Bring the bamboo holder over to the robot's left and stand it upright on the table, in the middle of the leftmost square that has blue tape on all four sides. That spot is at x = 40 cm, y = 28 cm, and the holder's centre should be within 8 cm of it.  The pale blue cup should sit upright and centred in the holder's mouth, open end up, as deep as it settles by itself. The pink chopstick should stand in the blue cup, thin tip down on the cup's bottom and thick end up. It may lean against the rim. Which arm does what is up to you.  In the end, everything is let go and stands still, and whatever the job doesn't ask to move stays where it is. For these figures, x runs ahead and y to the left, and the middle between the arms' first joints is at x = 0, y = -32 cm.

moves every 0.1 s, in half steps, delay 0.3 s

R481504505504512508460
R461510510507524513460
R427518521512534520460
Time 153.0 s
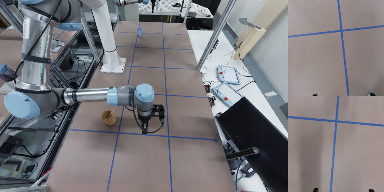C555 R500673312500600493500493400087 L533662720503600504485505401088

R400524530514540524490
R364534540515544527462
R335540548516546528477
R318544553515548530489
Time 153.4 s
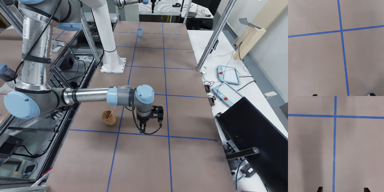C555 R496674313495600496492495400066 L533662720503600504485505401088

R306546555515548530489
R302546557515548530500
R299546558515548530500
R299546558516548528500
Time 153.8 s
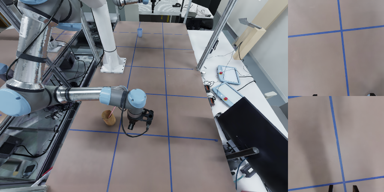C555 R478679318484599504474500404037 L533662720503600504485505401088

R300546559516548528500
R317542554516546528500
R335536548515544527500
R368528538509532520500
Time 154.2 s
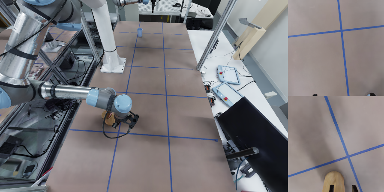C555 R454685325474595515455501411036 L533662720503600504485505401088

R394522528507522513500
R430514518504512508500
R456508511502506504500
R475504506
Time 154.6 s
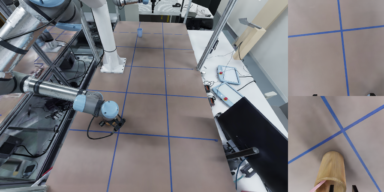C555 R434690331467591526440501420036 L533662720503600504485505401088

R488502503
R492502501
R494500501
hold
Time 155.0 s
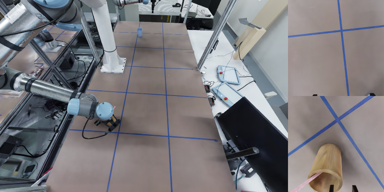C555 R427691333466590528437500423036 L533662720503600504485505401088

hold
hold
hold
hold
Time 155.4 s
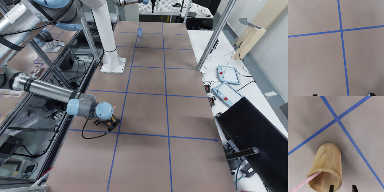C555 R427691333466590528437500423036 L533662720503600504485505401088

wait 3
R499522504
R498544509
R486572514
R477592523
R474586523
R474576523
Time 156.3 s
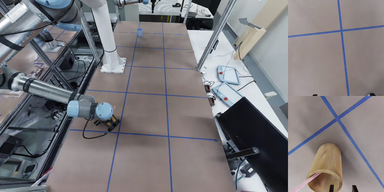C555 R426693333466590528437500423036 L533662720503600504485505401088

R478552518
R487534513
R494518508
R499510504
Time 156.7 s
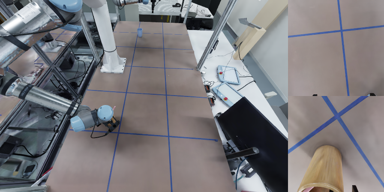C555 R424704336466590527437500423036 L533662720503600504485505401088

R502506501
R502504501
hold
hold
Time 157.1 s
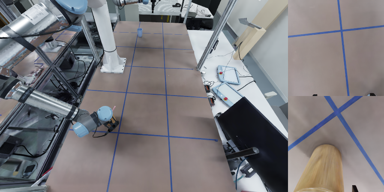C555 R422706337466590528437500423036 L533662720503600504485505401088

hold
R503502500
R503502500
hold
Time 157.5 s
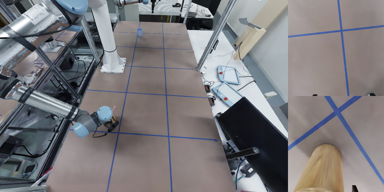C555 R422706337466590528437500423036 L533662720503600504485505401088

R503500500500500500464
R503500500500500500463
R503500500500500500463
hold
R502500501500500500476
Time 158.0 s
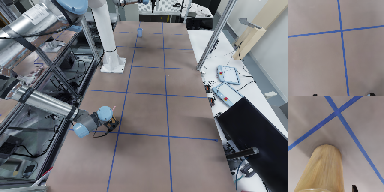C555 R422707337466590528437500423036 L533662720503600504485505401088

R500500500500500500488
R500500500500500500488
R500500500500500500488
R503484505 L500500500500500500460
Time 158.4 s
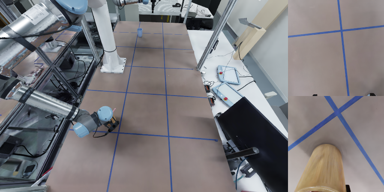C555 R422707337466590528437500423012 L533662720503600504485505401088

R504468511 L500500500500500500460
R517450539500494500490 L500500500500500500460
R526440564500490500490
R548446607500474500490 L500500500500500500460
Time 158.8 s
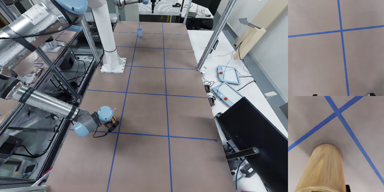C555 R423706337466590528437500423012 L533662720503600504485505401088

R566454642500458500490 L500500500500500500473
R579470667500446500490 L500500500500500500488
R590484686500436500490 L500500500500500500488
R595494695500432500490 L500500500500500500493
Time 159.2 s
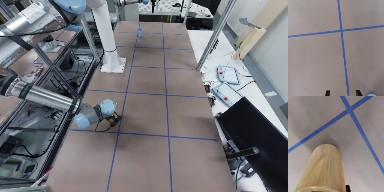C555 R426700345465590526440500420012 L533662720503600504485505401048

R598498702500430500490
R600500706500430500490
R600502706500428500490
R600502709500428500490
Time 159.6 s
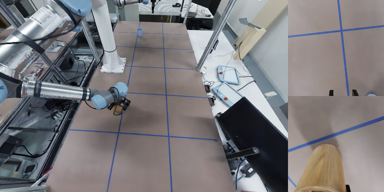C555 R437698366459590517462500408012 L533662720503600504485505401036

R601502710500428500490
R600500712500428500490
R600500715500428500490
R602500716500428500490
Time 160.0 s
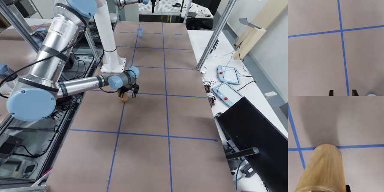C555 R450699390456590504491500400012 L533662720503600504485505401036

R601500717500428500490
R602502719500430500490
R601502720500430500490
R601502723500430500490 L496502479500508500500
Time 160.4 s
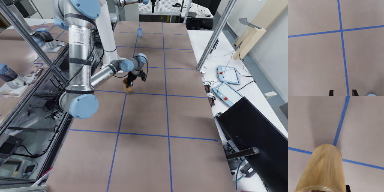C555 R463699416457590491521500402012 L533662720503600504485505401036

R600502725499428502490 L494504459499518502500
R601502727499428502490 L486508420499526502500
R599502729499428502490 L483510390498532503500
R598502731500428500490 L475514351498534503500
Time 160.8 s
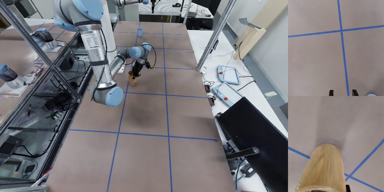C555 R476700442462590479548500412012 L532662719503600504484505401036

R597502732500428500490 L471516321498536503500
R596502734500428500490 L467518300498536503500
R596502734500430500490 L464518291498536503500
R592502731500430500490 L464518285498536503500
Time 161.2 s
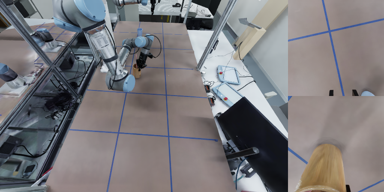C555 R488701470470590468572500431012 L531663707502600503472504404036

R591502730500430500490 L462518284496536502500
R580502711500428500490 L466516302496536502500
R571502691500428500490 L469514320497536500500
R555502653500442500490 L475512355497536500500
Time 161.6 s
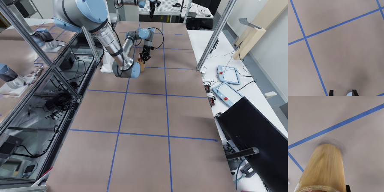C555 R500701497480590461589500455012 L527666683501600502458502409036

R541502619500458500490 L479510384499536502500
R525502578500474500490 L487506423499528502500
R514500547500486500490 L492504453499520502500
R507500526500492500490 L494502475499512502500
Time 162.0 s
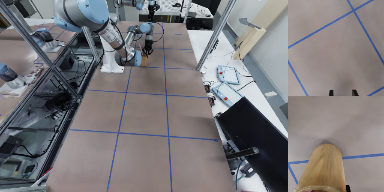C555 R509701520492590457598500482012 L523668661501600501445501417036

R502500514 L497500488
R501502508 L499500494
R499502504
R499502504
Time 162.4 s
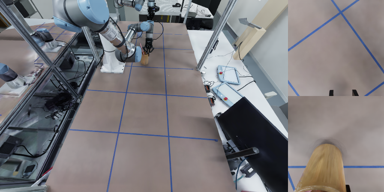C555 R511701527495590456599500490012 L522668654500600500437500422036

R499502504
R499502504
R499500504
R498500503
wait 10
R502510501
R501520498
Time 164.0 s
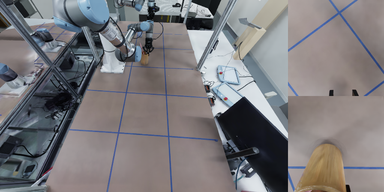C555 R511702528496590456600500491012 L522668653500600500436500423036

R501526498
R501530498
R500528497
R501526496
R499520494
R499514494
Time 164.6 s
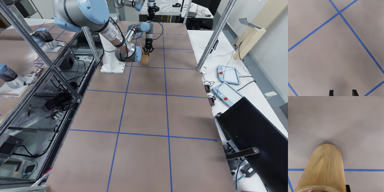C555 R512704529496590457600500491012 L522668653500600500436500423036

R499510494
R499508494
R499506494
R499506494
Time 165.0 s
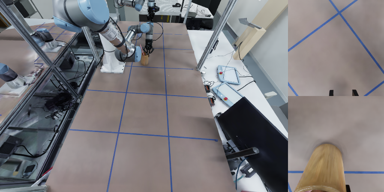C555 R512706529496590457600500491012 L522668653500600500436500423036

R499504494
hold
hold
R500502497500500500524 L498500480
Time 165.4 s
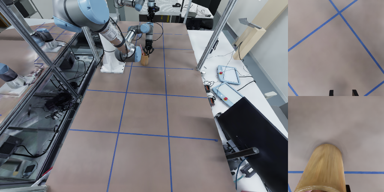C555 R511706528496590456600500491012 L522668653500600500436500423036

R500500497500500500524 L494500459
R500480497500500500524 L491500421
R500460497500500500524 L487500390
R500420500500500500516 L481500353
R502386501 L478502325
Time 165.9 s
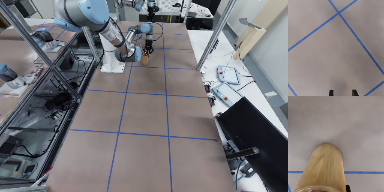C555 R511706528496590456600500491015 L522668652500600500436500423036

R504346498503500500500 L476502305
R501316496506500499500 L475502294
R498318455514500498500 L472502287
R495330417522500497500 L472500284
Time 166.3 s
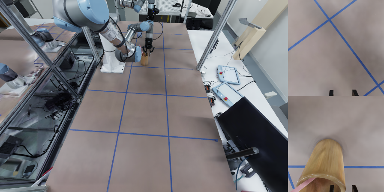C555 R511700527496590456600500491035 L520669636500600500436500423036

R492372369530500498500 L470500283
R487414329532500498500 L470500283
R485444307535500497500 L472502284
R483462293535500497500 L472502284
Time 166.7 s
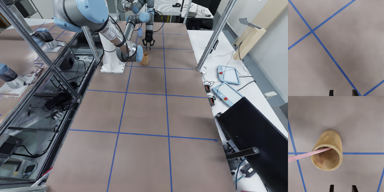C555 R511679523496592460600500491035 L517669610500600500436500423036

R482472287535500497500 L472502284
R482476287537500496500 L473502282
R481478286537500496500 L472502281
R481478286537500496500 L470504283
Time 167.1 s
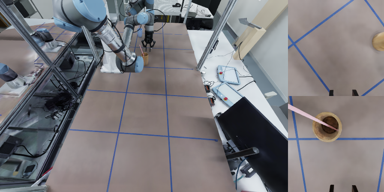C555 R510671501497596473600501491035 L514669584500600500436500423036

R481478286534500496500 L474534298
R481478289534500496500 L476564315
R482480307524500496500 L481594365
R484480327517500498500 L486614408
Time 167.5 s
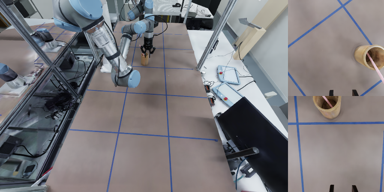C555 R508670475498599488600501490035 L511670558500600500436500423036

R487482362510500497500 L491608447
R489486392 L494596472
R493488428 L497568488
R495492458 L498544496
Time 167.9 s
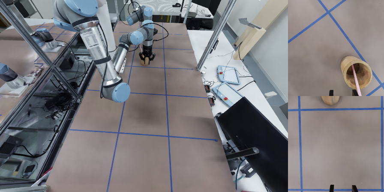C555 R506668451499600498600500490035 L509680541500600500436500423036

R499492479 L498524499
R499494492 L498512499
R500494497 L500504500
R500494500
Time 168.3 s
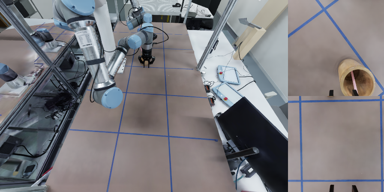C555 R505667441500600500600500490035 L508689538500600500436500423036

R502496501
R502496501 L500496500
R502496501 L500496500
R502496501 L500496500
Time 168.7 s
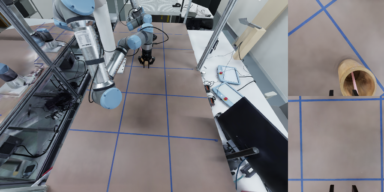C555 R505667440500600500600500490035 L508690538500600500436500423036

L500496500
L500496500
L500496500
L500496500
L500496500
L501496498
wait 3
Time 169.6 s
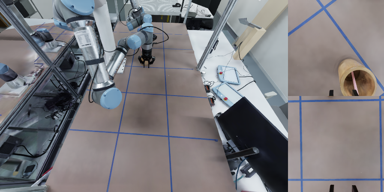C555 R505667440500600500600500490035 L508690538500600500436500423036

hold
L500514500
L499530502
L499552502
L495572503
L495584503
L496590502
L496582502
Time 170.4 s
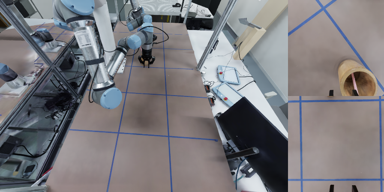C555 R505666440500600500600500490035 L508692538500600500436500423036

L496570502
L498550503
L498532503
L498520503
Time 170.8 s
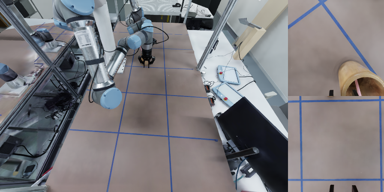C555 R505666440500600500600500490035 L508702538500600500436499423036

L498512503
L496508502
L496506502
L497506500
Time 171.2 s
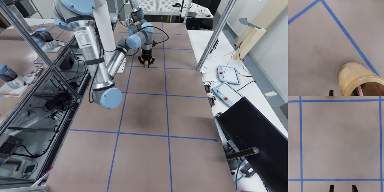C555 R505666440500600500600500490035 L508706538500600500436499423036

L499504502
hold
hold
hold
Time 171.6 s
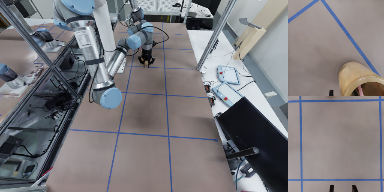C555 R505667440500600500600500490035 L508707538500600500436500423036

hold
L500500500500500500464
L500498500500500500464
L500498500500500500464
hold
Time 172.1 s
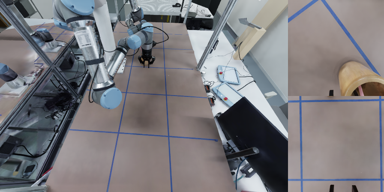C555 R505667440500600500600500490035 L508707538500600500436500423036

L500498500500500500473
L500498500500500500489
L500498500500500500491
L501498498500500500491
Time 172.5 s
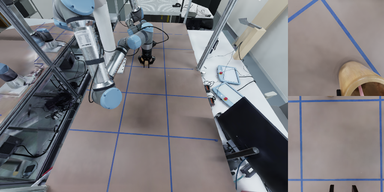C555 R505667440500600500600500490035 L508707538500600500436500423010

L502482504500500500491
L503466512
L508450545
L514440575
L520448626
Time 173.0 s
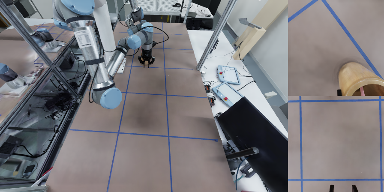C555 R505667440500600500600500490035 L507707538500600500436500423009

L527460666
L531476696
L534488715
L535496724
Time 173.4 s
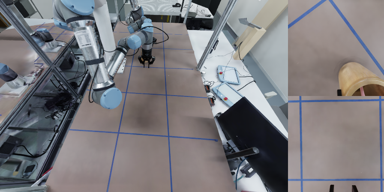C555 R505667440500600500600500490035 L509700547500600500436500423009

L535500729
L537502731
L536504732
L536504732
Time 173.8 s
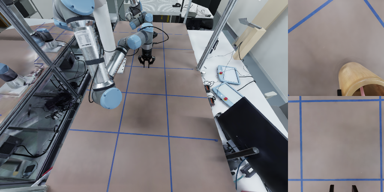C555 R505667440500600500600500490035 L513699572500600500436500423009

L536506732
L534506731
L534506731
L534508734
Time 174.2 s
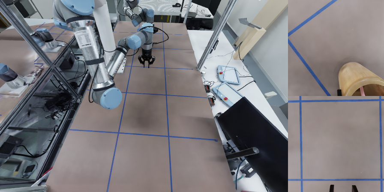C555 R505667440500600500600500490035 L517700600500600500436500423009

L534508734
L533508733
L532508730
L530508707
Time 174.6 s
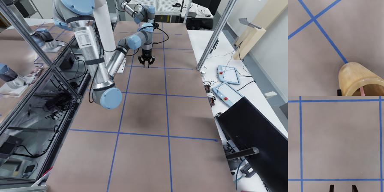C555 R505667440500600500600500490035 L522700627500600500436500423009

L527506685
L520504646
L515504614
L510502574
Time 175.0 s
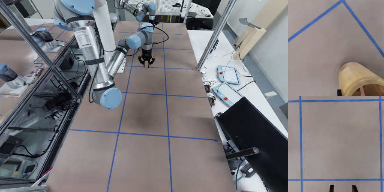C555 R505667440500600500600500490035 L526701654500600500436500423009

L507502546
L503502525
L503502512
L502500507
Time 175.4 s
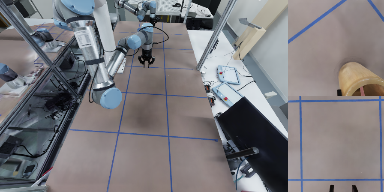C555 R505667440500600500600500490035 L528702669500600500436500423009

hold
hold
hold
hold
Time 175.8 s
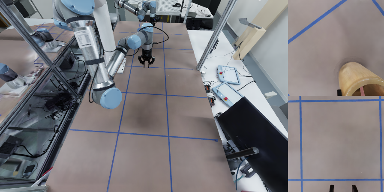C555 R505667440500600500600500490035 L528702671500600500436500423009

L499510502
L500520500
L500526500
L498530499
L500526497
L500522497
L500514497
L501510498
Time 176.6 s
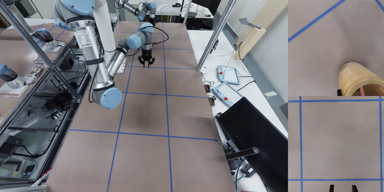C555 R505667440500600500600500490035 L528704672500600500436500423009

L501506498
hold
hold
hold
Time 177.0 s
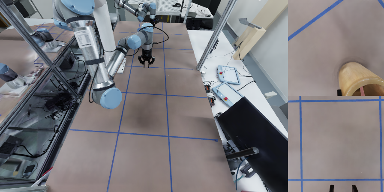C555 R505667440500600500600500490035 L528706672500600500436500423009

hold
L498500499500500500540
L498500499500500500540
L500478500500500500540
L500458500500500500540
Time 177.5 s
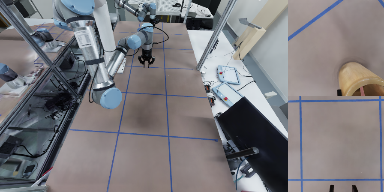C555 R505667440500600500600500490035 L528707672500600500436500423009

L494424498500500500537
L490396497500500500521
L460390489500500500506
L435394482
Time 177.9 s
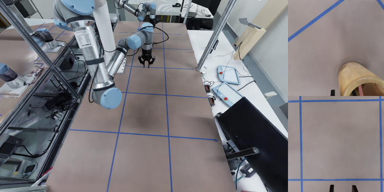C555 R505667440500600500600500490035 L529705671500600500436500423039

L410418498
L394440515
L404462528
L416478535
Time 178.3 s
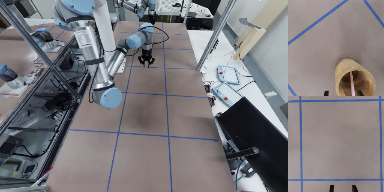C555 R505667440500600500600500490035 L525693670500600500436500423052

L442488528
L464494520
L479496511
L489498507
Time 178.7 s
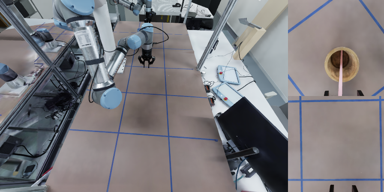C555 R505667440500600500600500490035 L513687673500600500436500423052

L495498503
hold
hold
hold
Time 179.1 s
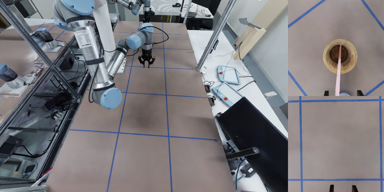C555 R505667440500600500600500490035 L510687674500600500436500423052

L507496508500518500500
L513494516500538500500
L513494516500538500500
L510496513500530500500
L507498508500518500500
L503498505500510500500
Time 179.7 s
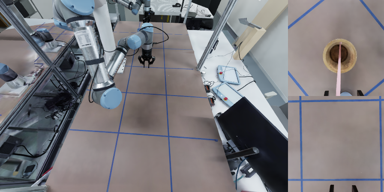C555 R505667440500600500600500490035 L511686675500600500431500427052

hold
hold
hold
hold
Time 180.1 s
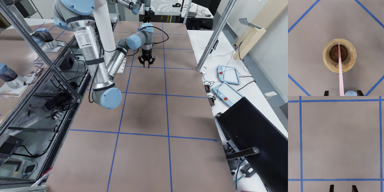C555 R505667440500600500600500490035 L512686676500600500424500435052

hold
L500500500500498500460
L500500500500498500460
L500500500500498500460
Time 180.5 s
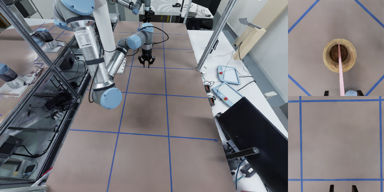C555 R505667440500600500600500490035 L512686677500600500424500435052

hold
L500500500500500500460
L500500500500500500473
L500500500500500500487
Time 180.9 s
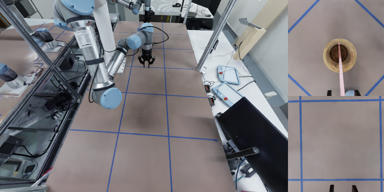C555 R505667440500600500600500490035 L512686677500600500424500435035

L500500500500500500488
L500500500500500500492
L500502500500500500493
L501502498500500500493
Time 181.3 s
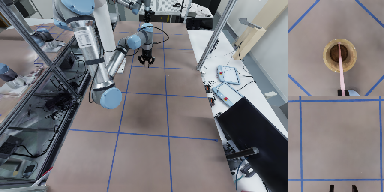C555 R505667440500600500600500490035 L512686677500600500424500435007

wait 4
L496484502
L493468505
L491430508
L487400513502500501493
L488356516505500504493
L486322517508500506493
L465312528511500509493
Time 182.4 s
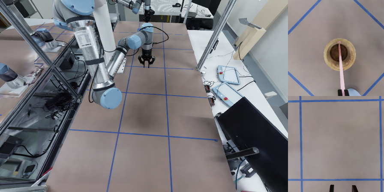C555 R505667440500600500600500490035 L511682677500600500424500435007

L443312539513500510493
L404364560511500511493
L373414573511500511493
L352460584511500511493
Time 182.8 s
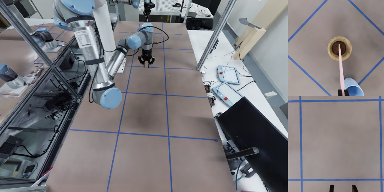C555 R505667440500600500600500490035 L510663680498600503424500435007

L338490589513500513493
L349502582514500511493
L365506571514502511493
L391506557511502509493
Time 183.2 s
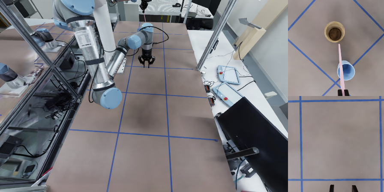C555 R505667440500600500600500490035 L497651688493599508424500435007

L413506546508502506493
L442504531505502504493
L465504518
L480502509
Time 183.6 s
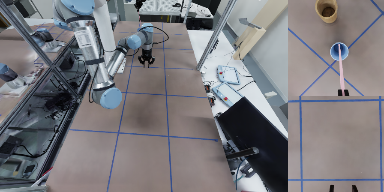C555 R505667440500600500600500490035 L480651697488598513424500435007

L492500504
L496500502
hold
hold
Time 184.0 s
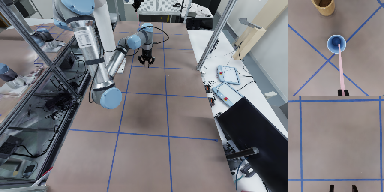C555 R505667440500600500600500490035 L474652700487598515424500435007

hold
L503518505
L508536509
L511572509
L514604508
L512630501
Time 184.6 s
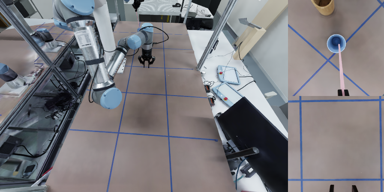C555 R505667440500600500600500490035 L474652700487598515424500435007

L510648497
L507642495
L505632494
L502602494
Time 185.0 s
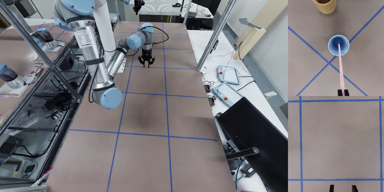C555 R505667440500600500600500490035 L476663701487598515424500435007

L501576496
L500548497
L501528498
L501514498
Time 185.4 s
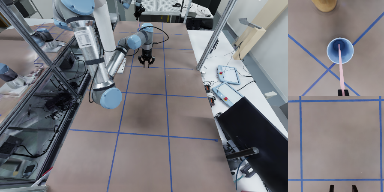C555 R505667440500600500600500490035 L477679700487598515424500435007

L501508498
L501504498
hold
hold
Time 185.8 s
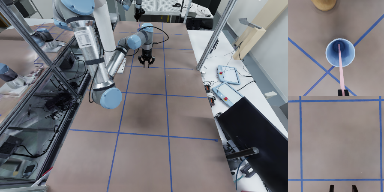C555 R505667440500600500600500490035 L477683700487598515424500435007

hold
L502500501500500500527
L502500501500500500527
L500500500500500500527
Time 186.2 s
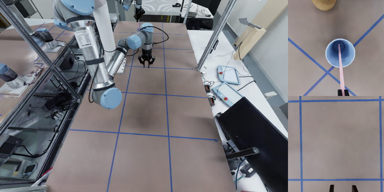C555 R505667440500600500600500490035 L477684700487598515424500435007

L500500500500500500527
L509506489498500496522
L519514476495500491505
L522530453491500485500
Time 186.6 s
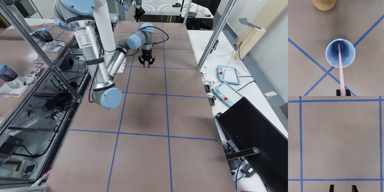C555 R505667440500600500600500490035 L477684700487598515424500435020

L521544432489500481500
L509554421488500480500
L497558416486500479500
L489552427486500479500
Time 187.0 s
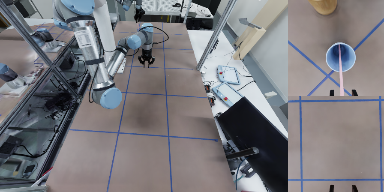C555 R505667440500600500600500490035 L479685697490599513424501435034

L486544438486500479500
L488530457490500484500
L493518474493500489500
L496508486495500493500
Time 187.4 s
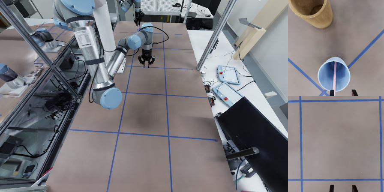C555 R505667440500600500600500490035 L480692688499600508424505436034

L497504495
hold
hold
hold
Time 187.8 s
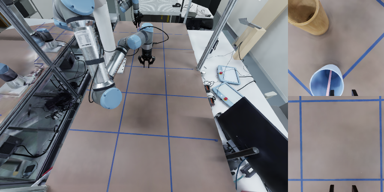C555 R505667440500600500600500490035 L479695684505600505424507435034

hold
hold
hold
hold
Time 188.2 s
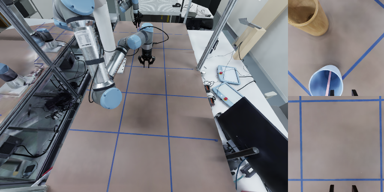C555 R505667440500600500600500490035 L478695683505600504424507435034

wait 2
L500520500
L499542502
L500570500
L503594500
L503592500
L503582500
L502558497
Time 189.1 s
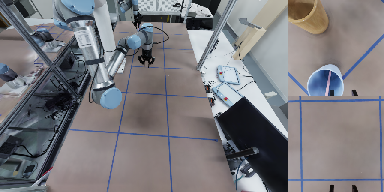C555 R505667440500600500600500490035 L478699684505600505424507435034

L502536497
L502520497
L502510497
L502504497
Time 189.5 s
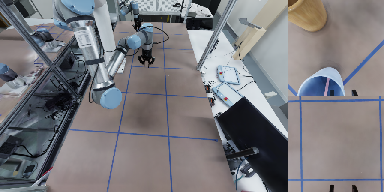C555 R505667440500600500600500490035 L478709685505600505424507435034

L501502496
L501502496
hold
hold
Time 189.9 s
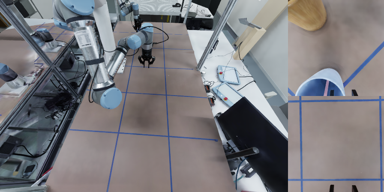C555 R505667440500600500600500490035 L478711684505600504424507435034

L500500497500500500466
L500498497500500500466
L501498498500500500466
hold
L501498498500500500476
L501498498499500502491
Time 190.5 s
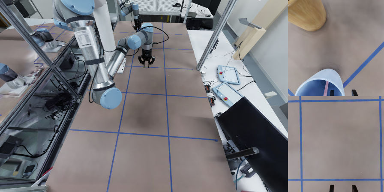C555 R505667440500600500600500490035 L478711684505600504424507435029

L501498498499500502495
L500498497499500502495
L500500500500500500495
hold
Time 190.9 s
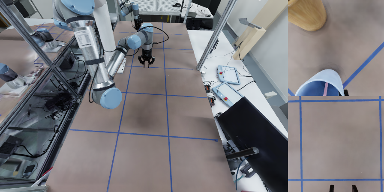C555 R505667440500600500600500490035 L479711684505600504424507435005

hold
L501484498
L505468497
L509436492
L513408490
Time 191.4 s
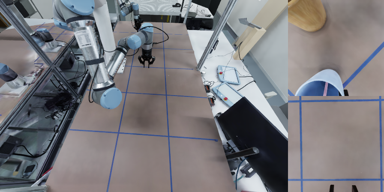C555 R505667440500600500600500490035 L479711684505600504424506435005

L518370486
L524340483
L538324474
L551318464
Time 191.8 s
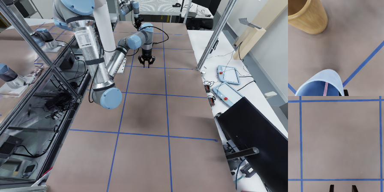C555 R505667440500600500600500490035 L480704683505600504424507435005

L584348442
L612380423
L636424406
L649458396
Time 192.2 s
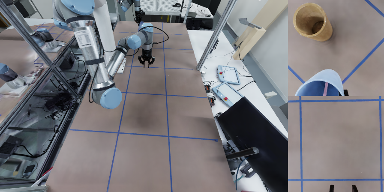C555 R505667440500600500600500490035 L484685681505600505424507435005

L641480402
L630494409
L604500429
L580502444
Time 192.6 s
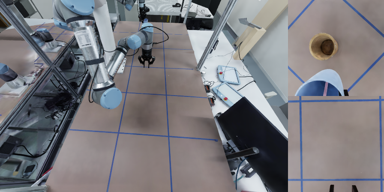C555 R505667440500600500600500490035 L500674670505600505424507435005

L553502463
L533500478
L517500488
L509500495
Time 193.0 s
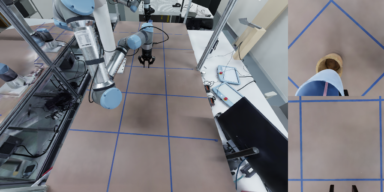C555 R505667440500600500600500490035 L513674661505600504424507435005

L504500498
hold
hold
hold
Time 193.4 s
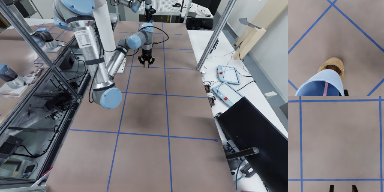C555 R505667440500600500600500490035 L516674659505600504424507435005

L498512499
L497524498
L497546498
L496566499
L497574500
L497576500
L499562502
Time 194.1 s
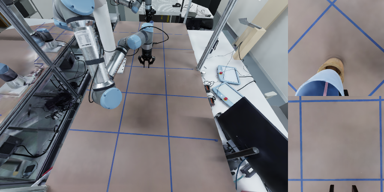C555 R505667440500600500600500490035 L516677659505600504424507435005

L499550502
L499532502
L499520502
L497510500
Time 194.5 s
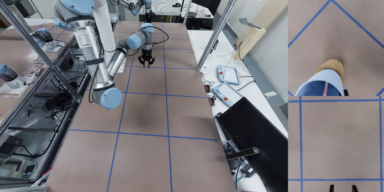C555 R505667440500600500600500490035 L516685659505600504424507435005

L498506499
hold
hold
hold
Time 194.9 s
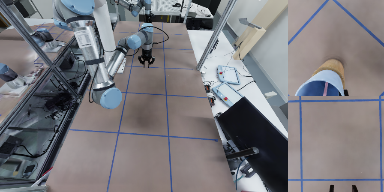C555 R505667440500600500600500490035 L516688659505600504424507435005

hold
L500500500500500500529
L500500500500500500529
L500500500500500500529
L500498500500500500529
L499482502500500500522
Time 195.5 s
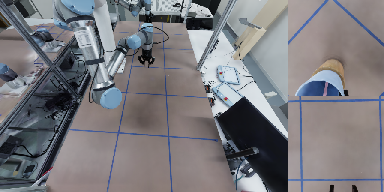C555 R505667440500600500600500490035 L516689658505600504424507435005

L500466500500500500507
L498432499
L497406498
L480380484
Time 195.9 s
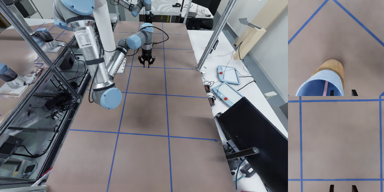C555 R505667440500600500600500490035 L516688659505600504424507435034

L465362470
L453366460
L445378454
L448402459
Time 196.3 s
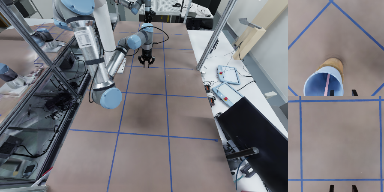C555 R505667440500600500600500490035 L515678658505600505424507435034

L456424465
L470448476
L481468485
L491482493
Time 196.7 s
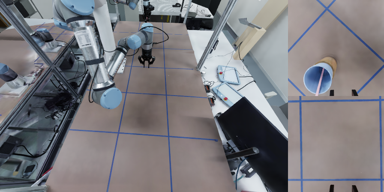C555 R505667440500600500600500490035 L509664653505600504424507435034

L495490496
L497494498
L498496499
hold
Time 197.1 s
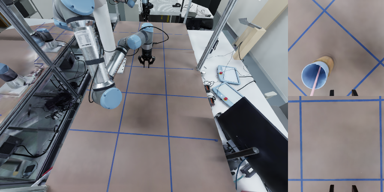C555 R505667440500600500600500490035 L506659651505600505424507435034

hold
hold
hold
hold
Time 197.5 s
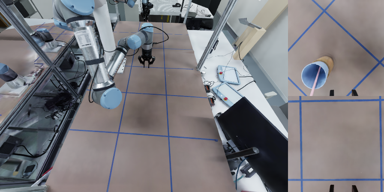C555 R505667440500600500600500490035 L506659651505600504424507435034

hold
hold
hold
hold
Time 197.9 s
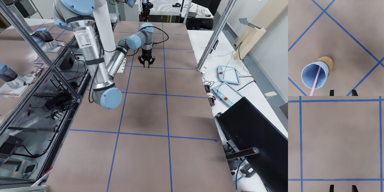C555 R505667440500600500600500490035 L506659650505600504424507435034

hold
hold
hold
hold
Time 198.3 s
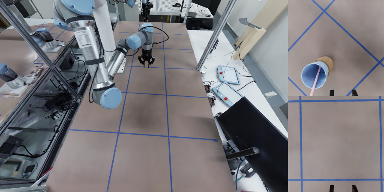C555 R505667440500600500600500490035 L506659651505600504424507435034

done
